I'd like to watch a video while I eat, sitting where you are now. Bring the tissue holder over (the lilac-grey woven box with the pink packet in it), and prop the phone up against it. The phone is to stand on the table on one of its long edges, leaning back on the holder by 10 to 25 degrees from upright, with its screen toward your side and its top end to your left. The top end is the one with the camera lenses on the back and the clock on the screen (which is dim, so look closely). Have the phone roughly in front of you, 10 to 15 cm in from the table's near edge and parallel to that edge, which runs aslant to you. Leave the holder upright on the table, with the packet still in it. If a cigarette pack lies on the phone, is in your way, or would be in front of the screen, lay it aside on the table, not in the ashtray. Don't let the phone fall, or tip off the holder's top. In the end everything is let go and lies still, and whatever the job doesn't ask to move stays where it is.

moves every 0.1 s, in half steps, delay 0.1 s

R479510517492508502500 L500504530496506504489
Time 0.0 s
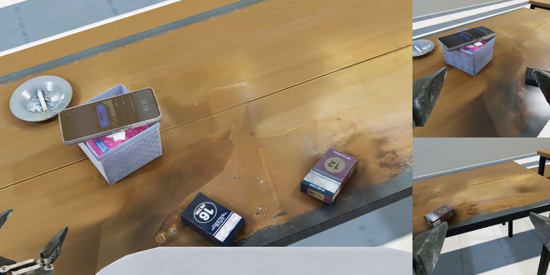C550 R593671350480526595598503519089e593682196 L432670362535526590593499464088e403681212

R458520536484516503500 L501510558490512507489
R436508541486514503500e604458538 L496508568489512509492e393452588
R432516538484510501500e635438559 L496510570489512509486e391430586
R430526536480510501500 L496516570487514509488
R434522537482510501500 L494514568489512509491
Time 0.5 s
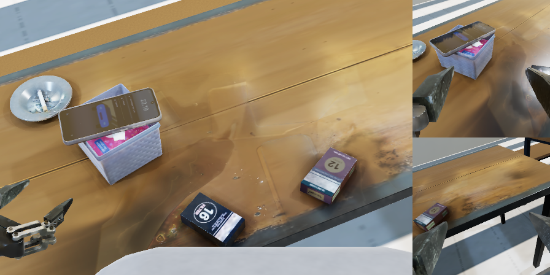C550 R585676359495539592600508502088e609678207 L433672376543536583589502454072e384671229

R434512543484512501500e566500646 L494514570489512509486e425408590
R436512545484514503500e539514666 L496514570487514509488e423380594
R438510545486512501500 L488516567487512511492
R437510547486512503500 L490516570487512509486
R433512551484514505500e451538664 L492514574487512509488e485442599
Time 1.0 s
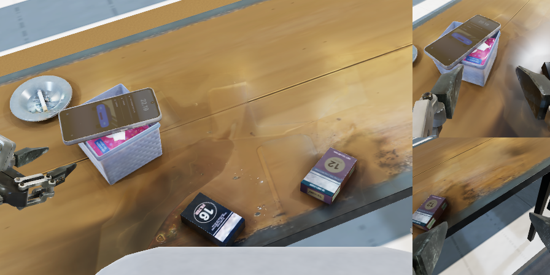C550 R572682368507554584599509485088e619680242 L434675393549548573582503442055e369651253

R439508549486514503500e470504655 L488510571489510509491e505486592
R439508549486514503500 L490508572489512509486
R441514549482516503500 L498506576490512507488
R479518547480522493500e577168708 L496502574492510506492
R495526552476532493500e510200693 L496502574492510506488e531490596
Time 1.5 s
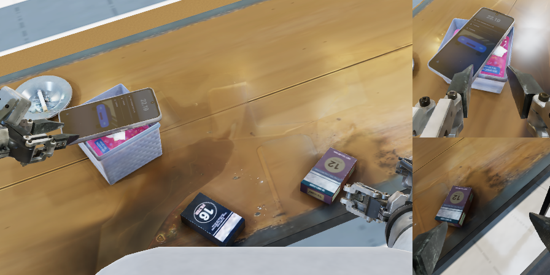C550 R552686377508566575596515478088e620665281 L433679410553559561573504432035e372650278

R501526562474538491500e459236676 L496510576490510507490e537478600
R504518568476540491500e428288648 L496510572489510509493
R496510578481534489500e410352619 L498512568490510507491
R478504577488522491500 L500514570492510506492
R463522554486518499500 L501518566492508506494
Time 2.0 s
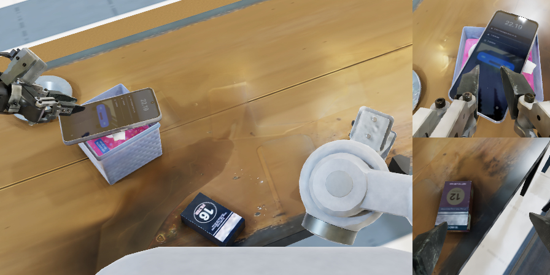C550 R545694388524579556589506454088e612624313 L434682426555568549565502424022e382646301

R476518531490512501500e448472535 L496512542494502504500
R487514527494508500500e461470524 L496510532496502504500
R491518528494508500500 L500514530496504504500
R489520527494508500500 L509514528
R491520522494506500500e469484516 L503510524496502502500
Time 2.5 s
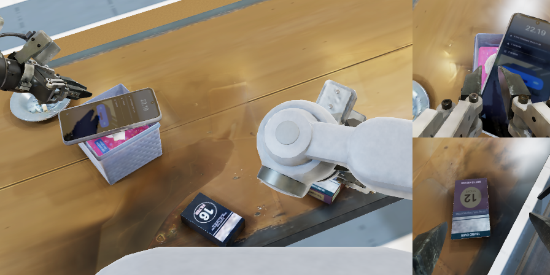C550 R540699396528584547584502445088e599620322 L436685436555572543561501421018e392642315

R489518515496504502500e473478515 L499510518e521478525
R497506516498504500500 L503504518e517480519
R497506512 L497508514498500504500
R495508512498504500500 L501506512
R493512510 L503504512498502502500
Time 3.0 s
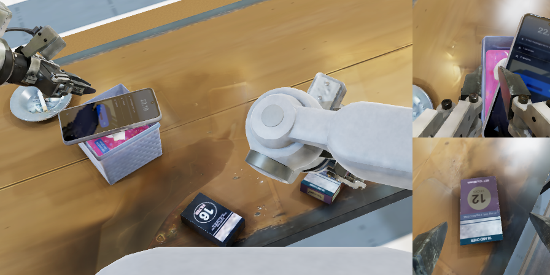C550 R538702400529586543582501442088e593618325 L436687440554574540560500420018e397638320

R493512510496504500500 L501506512
R496508506e486494507 L501504510
R498504502e492492504 L498502504
hold
hold
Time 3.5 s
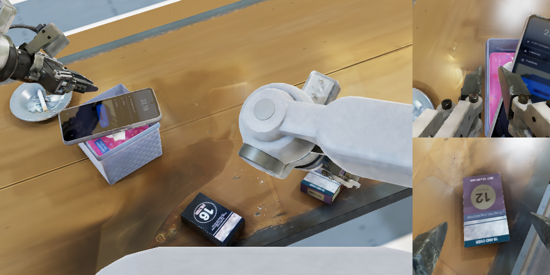C550 R537704401530586540581500441088e590618326 L437688442554574539559500419018e401637323

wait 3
R505518510500498500491 L512518509
R511536519500498500491 L523536517
R515546517498500500490 L527544517
R513542515498500500494 L519544515
R511530511 L509534513
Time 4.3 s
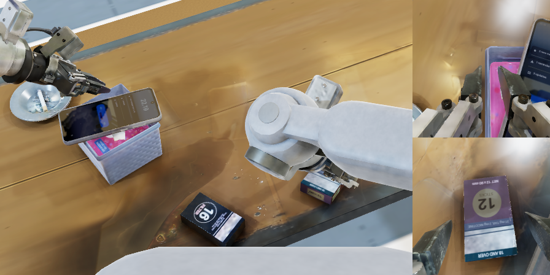C550 R538710405529586541581501442078e590620326 L442694446554574540559500419018e405638326

R510524507 L508526508
R504514502500500498468 L502514502
R502506500500500498469 L498508500
R500502498500500500477 L498504498500502500482
R500502498500500500493 L498504498500502500482
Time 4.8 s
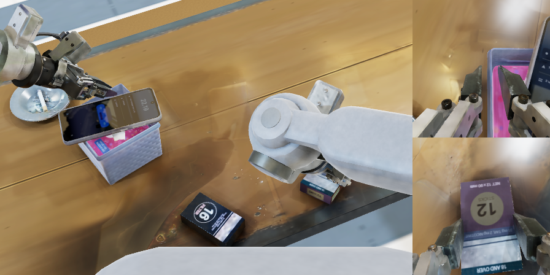C550 R539713406530586541581500441050e589622327 L443697447554574539559500419014e409639328

L500502500500500500490
hold
R500488498
R500476498498500500506
R500470502
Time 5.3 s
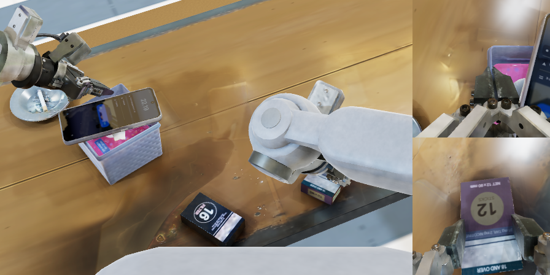C550 R540713405530586541581499441049e589622327 L443698447554574539559500419003e409639328

R498476506e506500498
R500482502e506502498
R496486500
R498484500
R498480502
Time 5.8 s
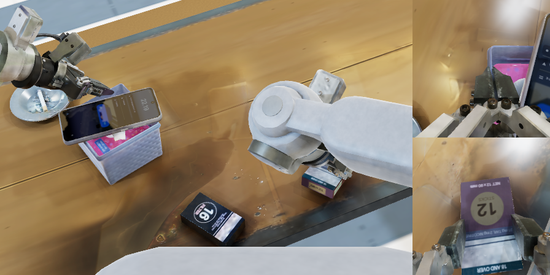C550 R540708406530587540581499441048e590621326 L443698447554574539558500419003e409639328

R498480502
R498482502
R498488502
R500494500
hold
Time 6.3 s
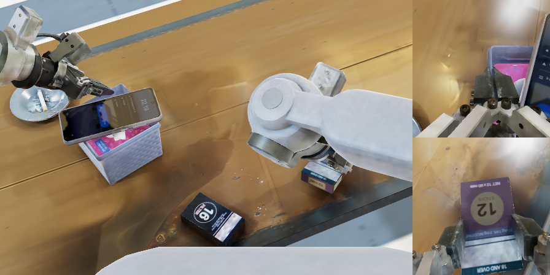C550 R539705406530586540581499441048e590620326 L443698447554574539558500419003e409639328

hold
R498496502
R498496502
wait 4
R527500513 L502500500500494500498
R555500529 L504500500500490500498
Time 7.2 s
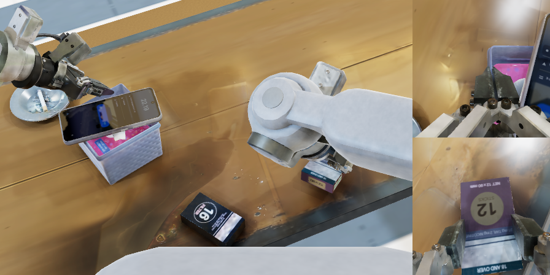C550 R540705406529587541581500442048e591620326 L443698447554574540559500419003e408640327

R570500536 L510500497500492500498
R570500534 L516500497500486500498
R570500534 L522500495500482500498
R570500534e529514486 L526500491500482500498
R570508534e525520485 L533498490500478500498
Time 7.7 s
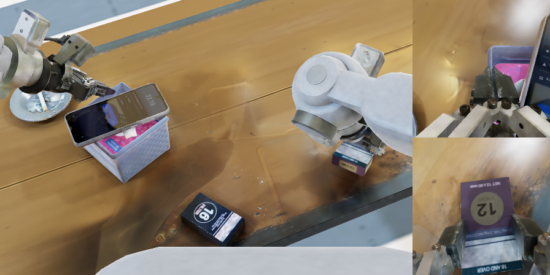C550 R555704414529587541582500442048e597620323 L444698447547574547571500429003e402643322

R566522532 L537500488500474500498
R551520521 L533500490500482500498
R528530509 L523506485498474506498e458410492
R508546502 L525502483500468506498
R504546496 L539502478500468506498
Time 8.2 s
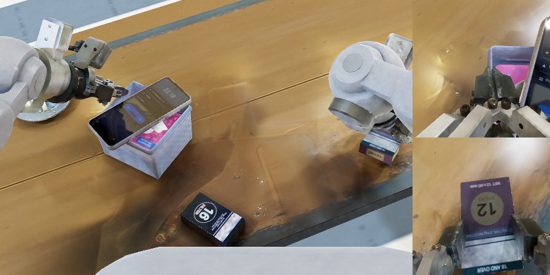C550 R566709421529586541581500442048e600623321 L450697446535574558587498450002e394637318

R504534496e500526498 L549502475498468504498
R502516498500500500540e502518498 L553502475500468502498
R498510496500500500540 L559502475500470500498
R500504498500500500530 L564504471498470498498e531506524
R500504498500500500511 L563504473498468500498e538496532
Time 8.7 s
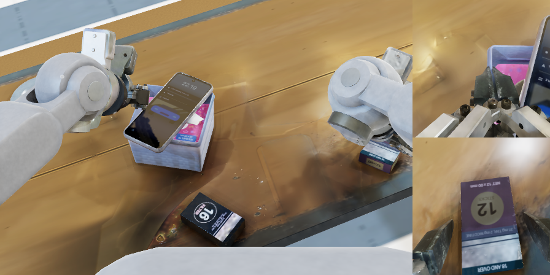C550 R566713420530586541581500441081e600626321 L459697442512574566598500482003e396636320

R498474494500496500500 L553500477500474502498
R495446490502492500500 L549500481500478500498
R490422493504490500500 L539504482500478500498
R492448496502494500500 L531502488500488500498e525492517
R488452493506482498500 L541504484498484500498e537494524
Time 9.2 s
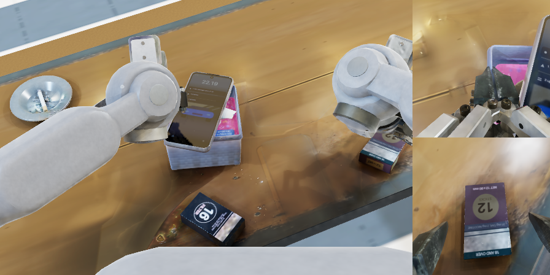C550 R565704419528586543584500445087e604622319 L469697437496574567600500507003e405637326

R487446485508468496500 L545500480500472502498
R493460490506478498500 L543500486500484500498
R493466490506480498500 L539504486498486498498
R489464489506472498500 L531502488498478500498
R493466490506478498500 L537502490500486500498
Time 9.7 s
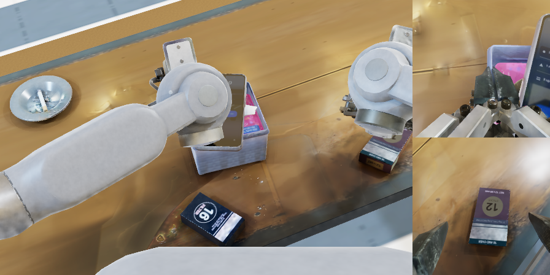C550 R562694416519583552593501464087e611618314 L477697433483574565597500526003e415638331

R496472492506484498500 L530504494500492500498
R492476492504482498500 L518502495500492500498e527480513
R496478492504484498500 L522502497500494500498e525474513
R496482494504488498500 L516498499500496502498
R496486494502490500500 L516498499
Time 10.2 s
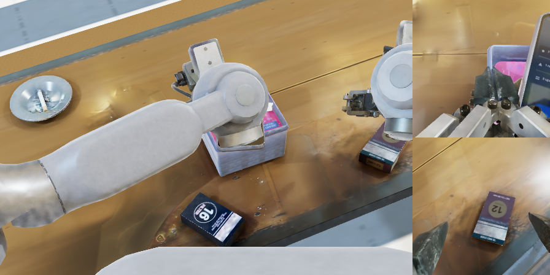C550 R561687414511580558598501479087e617615308 L483698431478574563594499534003e424636335

R498490496502492500500 L512500499500498500498
R502494498 L516500499e518474509
L518500499500498500498e519468511
L518498501
L512498501
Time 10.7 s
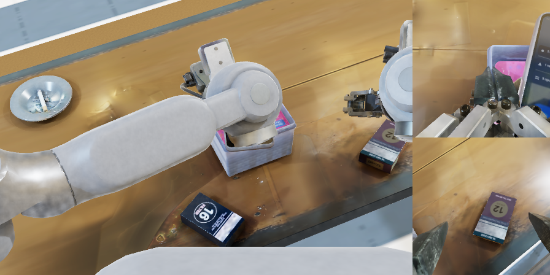C550 R560685414509580560599501484087e619614307 L486698431476574562593499537003e427632337

L506498500
L504500500
L504500500
L504498500
L504498500
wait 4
L502500500500500500514
L502500500500500500511
L500498502500500500509
L496498502e502472504
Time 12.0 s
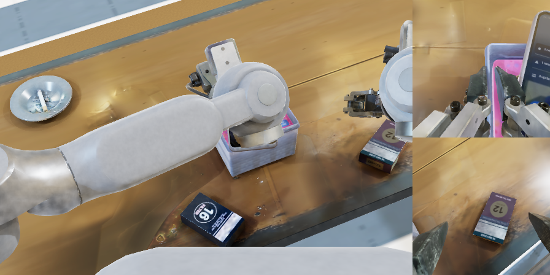C550 R560685414509580560599501484087e619614306 L488698430476574562593500536011e428631337

L498456494e498450504
L497410488500496502500
L502430462496492496516
L501472438492486494516
L500500430490486493512e490456497
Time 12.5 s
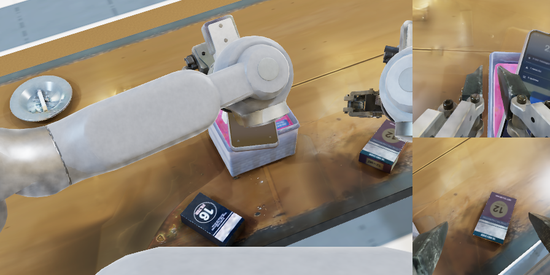C550 R560685414509580560599501484087e619614306 L487686425474576559591500541021e427622338

L503500434490488493520e494426496
L493496436492486496517
L491502435492486496512
L492508429490486495519
L492510429490484495517
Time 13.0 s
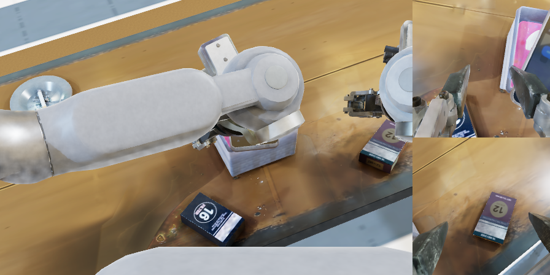C550 R560685414509580560599501484087e619614306 L487688407472583548585498553046e426610337

L493510434492486496512
L499524438492486496519
L503536440490488495516
L505538446492490498512
L502526464494494498500
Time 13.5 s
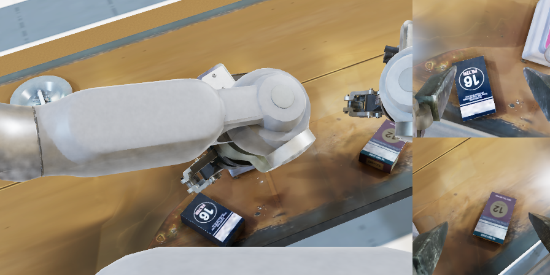C550 R560685414509580560599501484087e619614306 L488693391471588538578498563073e426604336

L503530472494496500514
L503532476496494500513
L505532476496494500510
L503526480
L501522484496496500500
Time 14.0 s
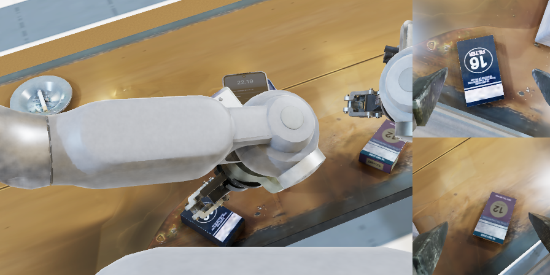C550 R560685414509580560599501484087e619614306 L490699386470589535575499566087e428606337

L501520484
L501518486
L501518488498498498500
L501518488
L499516488498496500500
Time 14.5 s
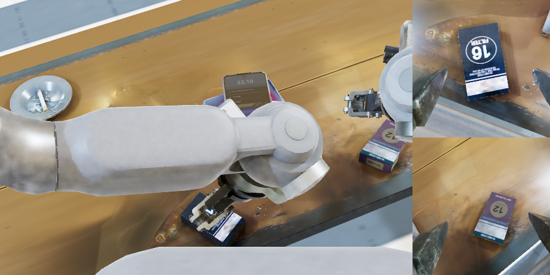C550 R560685414509580560599501484087e619614306 L491703383471590533574499567088e429608337

L496510492
L496506496
L496504498
L496504498
L496504498
L496504498
hold
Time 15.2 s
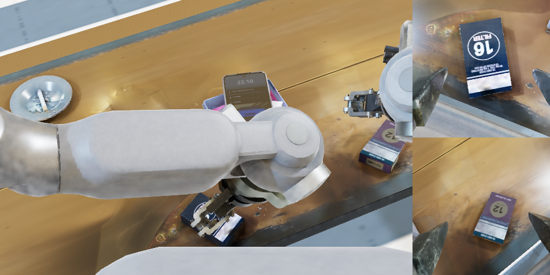C550 R560685414509580560599501484087e619614306 L491704382470590533574500568088e429609337

hold
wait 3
L492518508500492500493
L483538515500482500493
L479546513498484500492
L483540511498490500495
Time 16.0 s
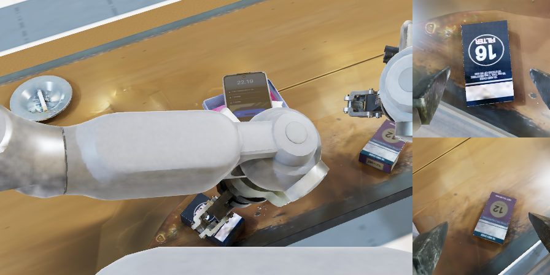C550 R560685414509580560599501484087e619614306 L489708384468590530568500573082e430611338

L487528509e494536502
L490522505e492536500
L494514498498500500466
L496506500500500500466
L498500500500500500474
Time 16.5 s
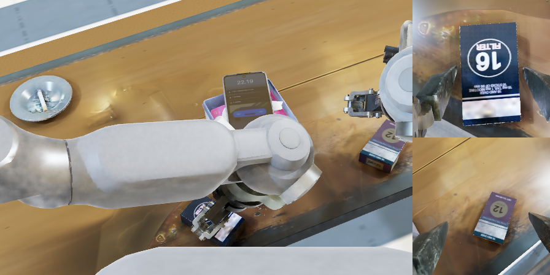C550 R560685414509580560599501484087e619614306 L487714385467590529566500575062e429617338

L498502500500500500491
hold
L498502500
L498484500500506500500
L498466500500514500506
L502452502500516500500
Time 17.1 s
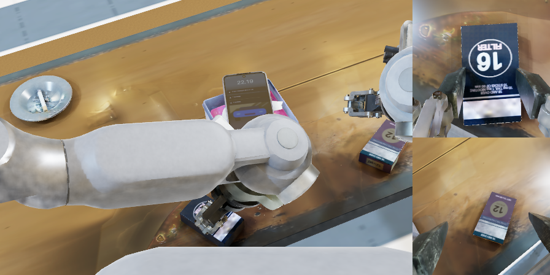C550 R560685414509580560599501484087e619614306 L486712385468590529568500573048e428616338

L504450500500516500500
L502470500502510500500
L500488500
hold
hold
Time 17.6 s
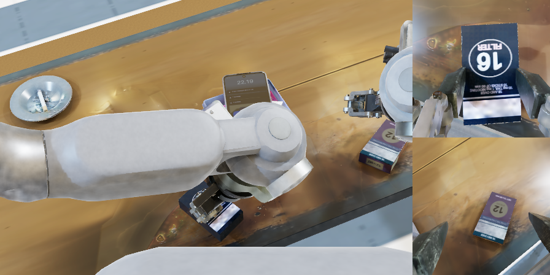C550 R560685414509580560599501484087e619614306 L486705385471590532574500567048e424612336

hold
L472498493500512500500
L443498485500524500500
L439500481500524500500
L445500475500526500500
L441500475498528500500e412506451
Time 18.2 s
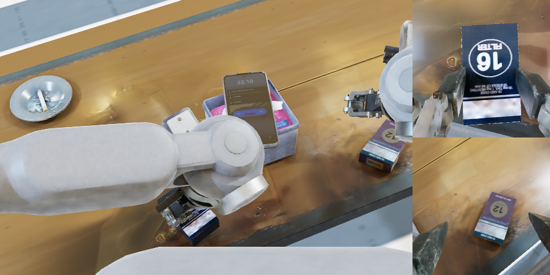C550 R560685414509580560599501484087e619614307 L476705384476590537583500555048e411611331

L441500477498524500500e422508452
R478498503500498500500 L445502475498524500500
R456498504502494500500 L441502475500528500500
R452496503502494500500 L443500479500522500500
R450496503502494500500 L443506477498522500500
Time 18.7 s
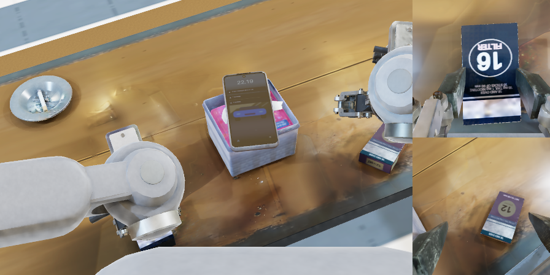C550 R555685414508579561599501486087e617614309 L460705379485590541594500535048e391611317

R444496503500494500500 L441510479500528500500
R454498504 L447512479500520500500
R450498505502494500500 L477528485498508500500
R440496507502494500500 L494542494
R428498504502492500500 L496544496
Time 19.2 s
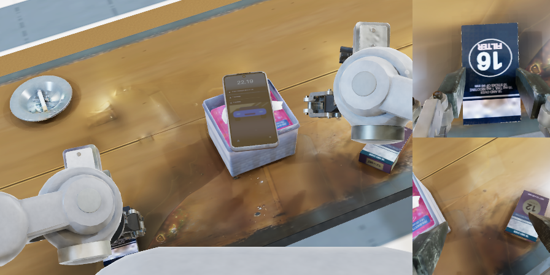C550 R543684415505579562600501491087e611614314 L450709376492590543598499519048e379612304

R428496506502492500500 L498534496
R430498506502492498500 L500516500500502500540
R430496506502492500500e458516528 L500508498500502500540e498510500
R430498506502492500500e459520526 L500502498500500500531
R429502508500492500500 L500502498498500500512
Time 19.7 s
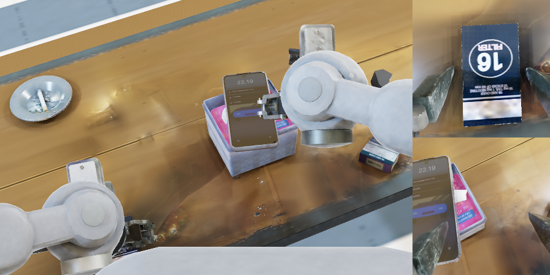C550 R525683416501577564600500499087e601615320 L449714375492590543598500519081e379614304

R435506511500494500500 L502472496498502500500
R447508513502494500500 L500442494500504500500
R457508512 L504428500502506498500
R453514516500496500500 L504430500502516494500
R447518519500494500500 L502434506503524490500
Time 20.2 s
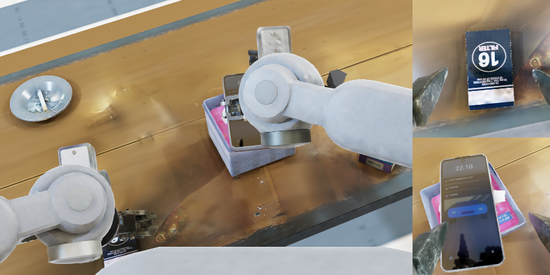C550 R511684419497576564600500504087e592617325 L450704374495590543599499514087e377612300

R463516512 L500454506502516492500e476506459
R488510503e488512505 L498462508502516494500e482508467
R500504502 L502466504500522494500
L496466508502518494500
L496476508502508496500
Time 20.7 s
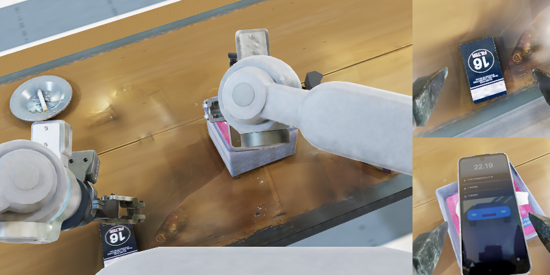C550 R505686421496576564600500507087e587619328 L450693374509590543600492495087e371612290

L496482506500506496500
L500482504500510496500
L496480508502508498500
L498482506502508498500
L498482506500508496500
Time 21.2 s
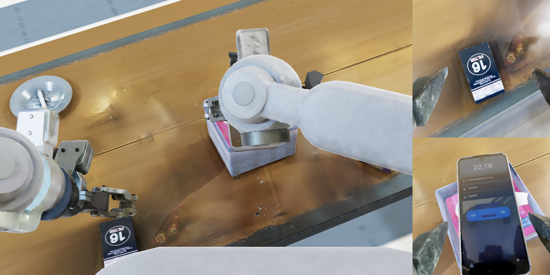C550 R505686421496577564600500506087e587619328 L450689375515589542599489487087e370612286

L496482506500508496500e497486488
L496482508502506498500e498482492
L494490504
L496498502
hold
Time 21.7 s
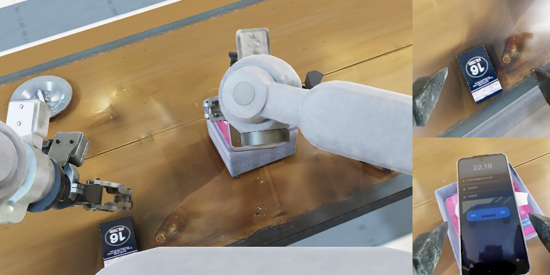C550 R505686421496577564600500506087e586619328 L450686376520589542597487482087e369610283

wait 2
R499522520
R500544540500498500500
R505540526
R507530516
R499522518
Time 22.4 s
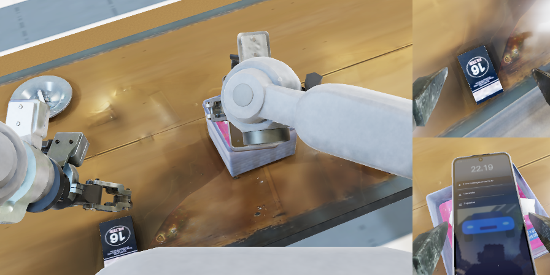C550 R505692426495576564600500507087e584622329 L450686376519589542597487482087e369610283

R501518512
R502510502
R500502500500498500478
R500500500500498500478
R502500498500500500484
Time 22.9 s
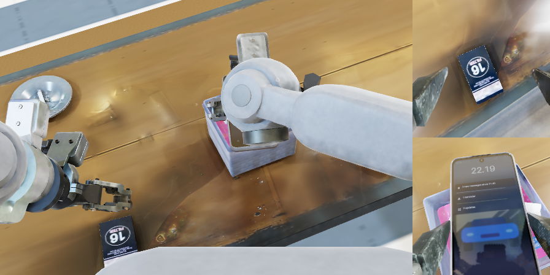C550 R505694428495576564600500508081e583622329 L450686376519589542597487482087e369610283

R502500498500500500486
R500476498500500500486
R500452500500500500486
R498432504
R498422506
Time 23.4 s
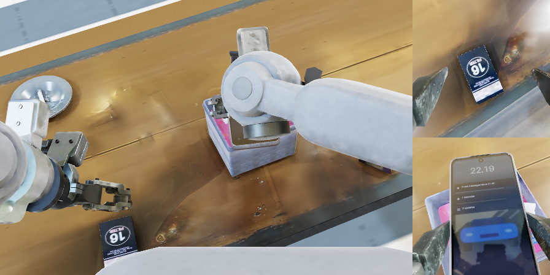C550 R506690428496577563600500508081e583621329 L450686376519589542597487482087e369610283

R498448506
R496474506
R498492502
R498494502
R498494502
R498494502
R498494502
R500496502
R500496502
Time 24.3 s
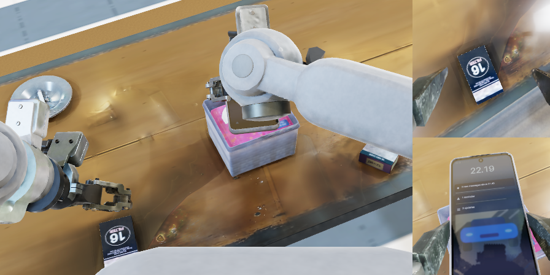C550 R505683428495577564600500508081e584617329 L450686376519589542597487482087e369610283

hold
hold
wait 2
R507498488510488495490 L520498507498514496500
R513496477519476487490 L541496512497530490500
R518506463521472485490 L541494518497532490491
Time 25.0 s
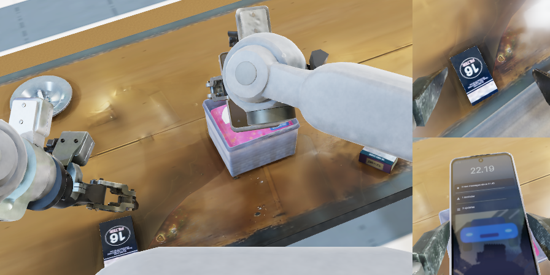C550 R506681428493573568599497513081e587617327 L454686376526588539595483474087e370606285

R516506463521470485490 L531494522498530492491
R516508461519470485490 L535496520496530492489e542434538
R518506463519472485490 L537496518496532492493e542450544
R518508463521472487490 L537496522498532492491
R518508463521472487490 L541498522497530490494
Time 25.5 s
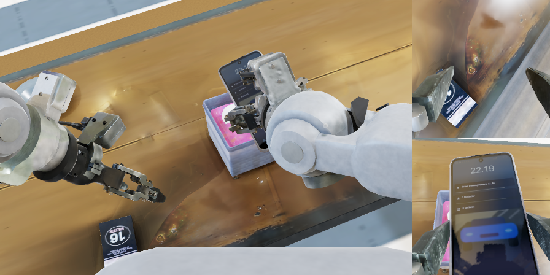C550 R510680420483559579591478536081e601615320 L466684380545586525580474446075e380589294

R520514463519472485490e548488464 L545498520497530490491
R520512465519472485490e546488464 L545496522497532490494e557472557
R522514465519472485490 L545496520497532488491e567468562
R522514463521472487490 L537500522498532492494
R522518463521474487490 L537502522498532492491
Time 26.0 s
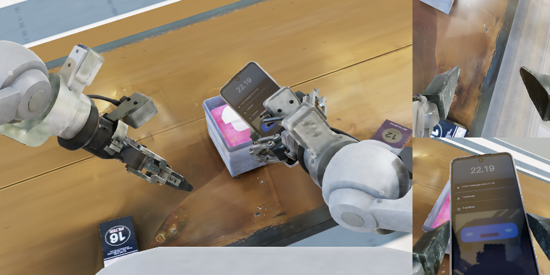C550 R513681413467545583575458552081e613614312 L479683383559580506557464426063e393585308

R522520465519474485490 L545500522497532490494
R520522465519474485490 L547498523497532488491e575510564
R522520467519474487490e536510462 L545498524499532488494e579516562
R524524465519472487490e534512462 L541502524498530492491
R526526467519474487490 L541502524496530492494
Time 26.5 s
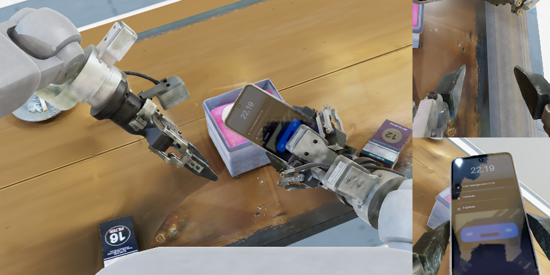C550 R517683405451533580553438558081e622614303 L491682386566573484527457414052e409588323

R528530469519476485490 L527500517498518494500
R526526471519474487490 L507502514
R526526471519474487490 L498500506
R527526473521476485490
R521524473521476485490e515516479
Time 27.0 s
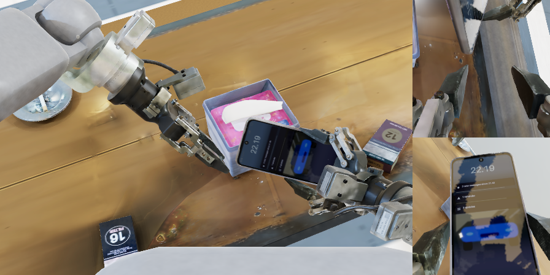C550 R521688396434525571529421555081e627615297 L495682389566571476517455412047e417593329

R515522473521474487490e513518483
R487512479512482493490
R467504488506492496490
R453498485504494498490
R457496488
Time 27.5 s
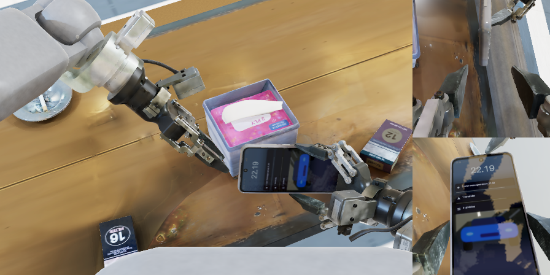C550 R519690392426523563513412547081e628617296 L495682389566571476516455412047e417593329

R464494492
R470494492
R476496495e498512504
R480498495e500512502
R482498495
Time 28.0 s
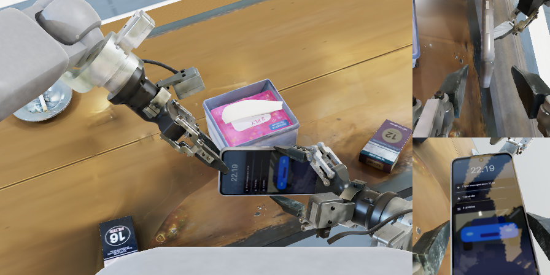C550 R512689390425523562512412546081e626617299 L495682389566571476516455412047e417593329

R482498493
R482496493
R484498495
R490498497
R494500498
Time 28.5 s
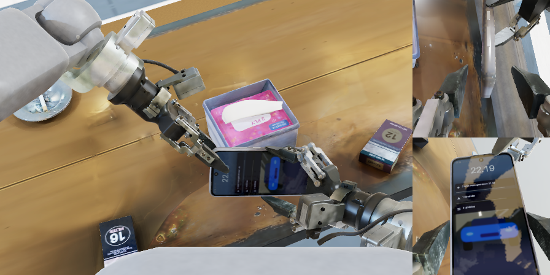C550 R509689390425523562512412546081e625618300 L495682389566571476516455412047e417593329

hold
hold
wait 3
L500500502500500500460
L500500504500500500460
L500500502502500500464
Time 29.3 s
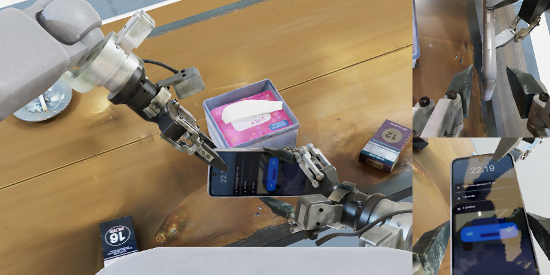C550 R508689390425522562512412547081e625618300 L495682389566571476516455412027e417593329

L500500502502500500483
L500500500500500500489
L500498500500500500489
R500498500500500500514 L500498500500500500489
R500498500500500500508
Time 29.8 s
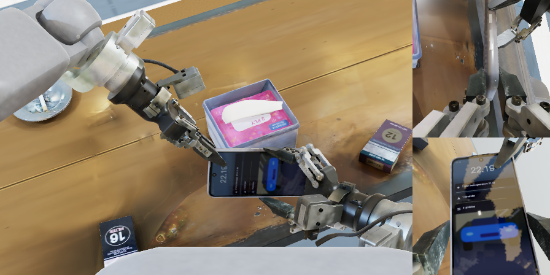C550 R508689390425522562512412547081e625618300 L495682390566571476516456412012e417593330

R500498500500500500507
hold
R517494475
R533484452
R551482451 L502506506506492496490
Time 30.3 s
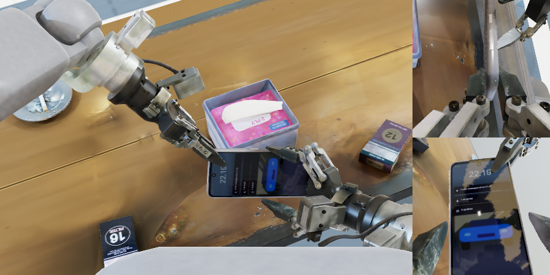C550 R510687387425522562513412546087e627618297 L495682390566571476517456412012e417593329

R560482459 L501514514515484491490
R552486473 L502510506511488491490
R555488479e534506434 L506510502508490492490
R563488479e534510424 L509512511513486491490
R567488486 L502514508513486491490
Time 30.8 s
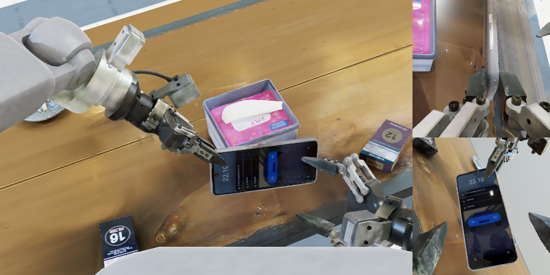C550 R523682378424522561512412547087e636616281 L495686393572569492525464410012e409594326

R565488483 L502522508513488491490
R563486481 L505528512513488491490
R561488485 L501532512508488492490
R538494492 L502520504504492494490
R516498497 L500518506502496496490e488524499
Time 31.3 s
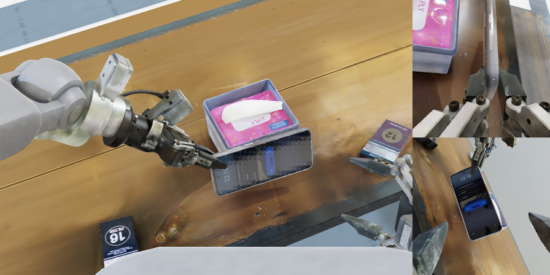C550 R537679374425522562513412546087e642616265 L494693397576565507533471410012e402598323

R504504498 L499522510
R502504498 L497528514502496498490
R502504498 L495522514
R502506498 L499516510
R500506498 L497512510
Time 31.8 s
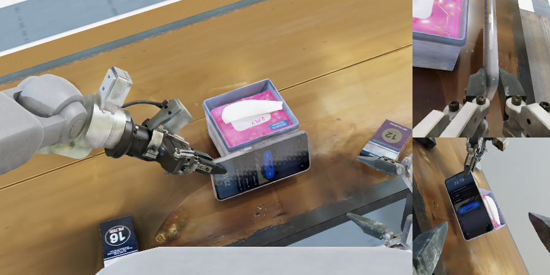C550 R538678374425522562513412546087e642616263 L494698399577564510535472410012e401602323

R500504498 L500512508
L500512508502498498490
L500514508
L500508506
L500502506
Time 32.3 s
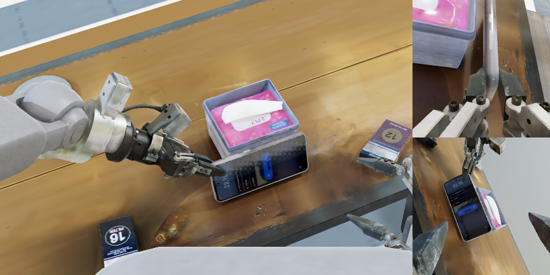C550 R538679374425522562513412546087e642616263 L493701400577563511535472411012e402604324

L502498504
L504498502
hold
hold
hold
hold
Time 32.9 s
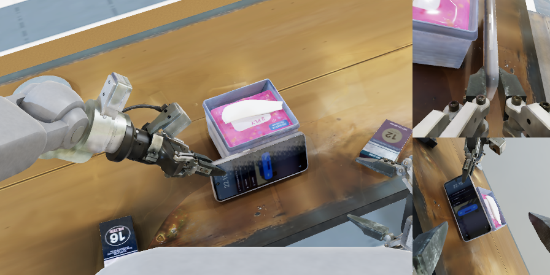C550 R538679374425522562513412546087e642616263 L494701401577563511535473411012e402605325

hold
L498504506
L497508514
L497510510
L498508504
L498504500502500498521
L500502500502500500521
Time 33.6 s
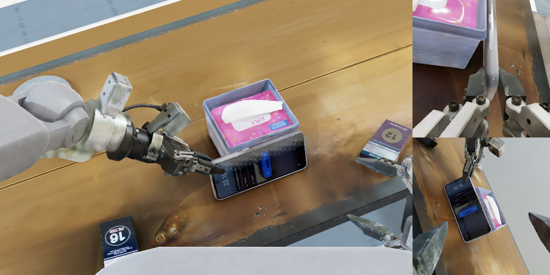C550 R538679374425522562513412546087e642616263 L494703402577562511535473410013e403606325

L496504498500500502518
L496506494498500502506
L476490493
L458472492
L444452495
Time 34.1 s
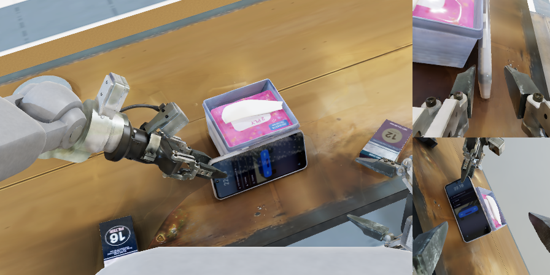C550 R538679374425522562513412547087e642617263 L491701402577562511535473410031e401605324

L446442493
L452422493e456478458
L456408494e454478454
L478434499
L496476502
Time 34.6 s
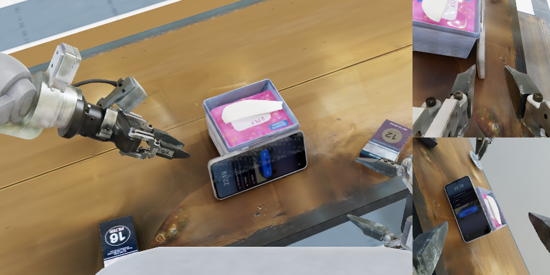C550 R538679374425522562513412547087e642617263 L479684400577563512535473411031e392600315

L500504494
L498506496
L498506498
L498504498
L498504498
hold
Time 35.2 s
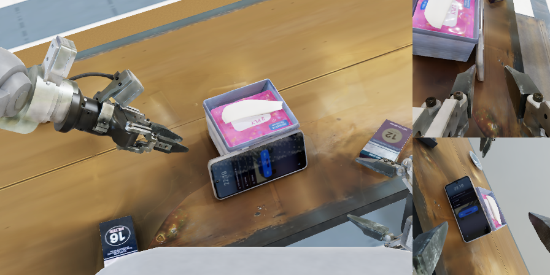C550 R538679374425522562513412547087e642617263 L479682400577562512535473410031e392599314

hold
hold
hold
hold
hold
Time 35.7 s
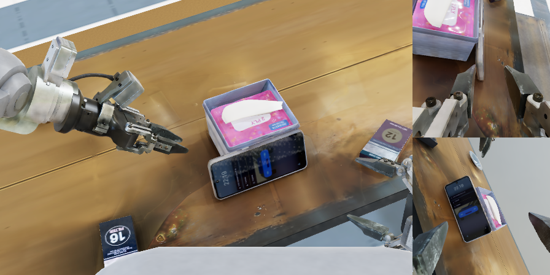C550 R538679374425522562513412547087e642617263 L479683400577563512535473410031e392599314

hold
hold
hold
hold
hold
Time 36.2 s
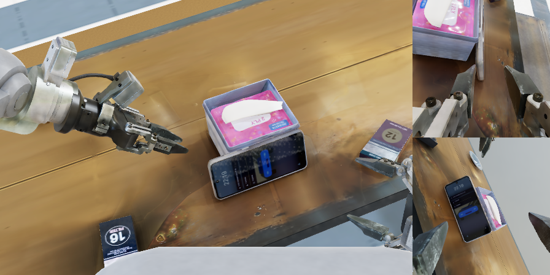C550 R538679374425522562513412547087e642617263 L479683400577563512535473410031e392599314

hold
hold
hold
hold
hold
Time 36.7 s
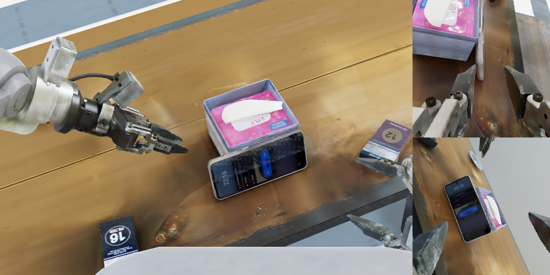C550 R538679374425522562513412547087e642617263 L479683400577563512535473410031e392599314

done
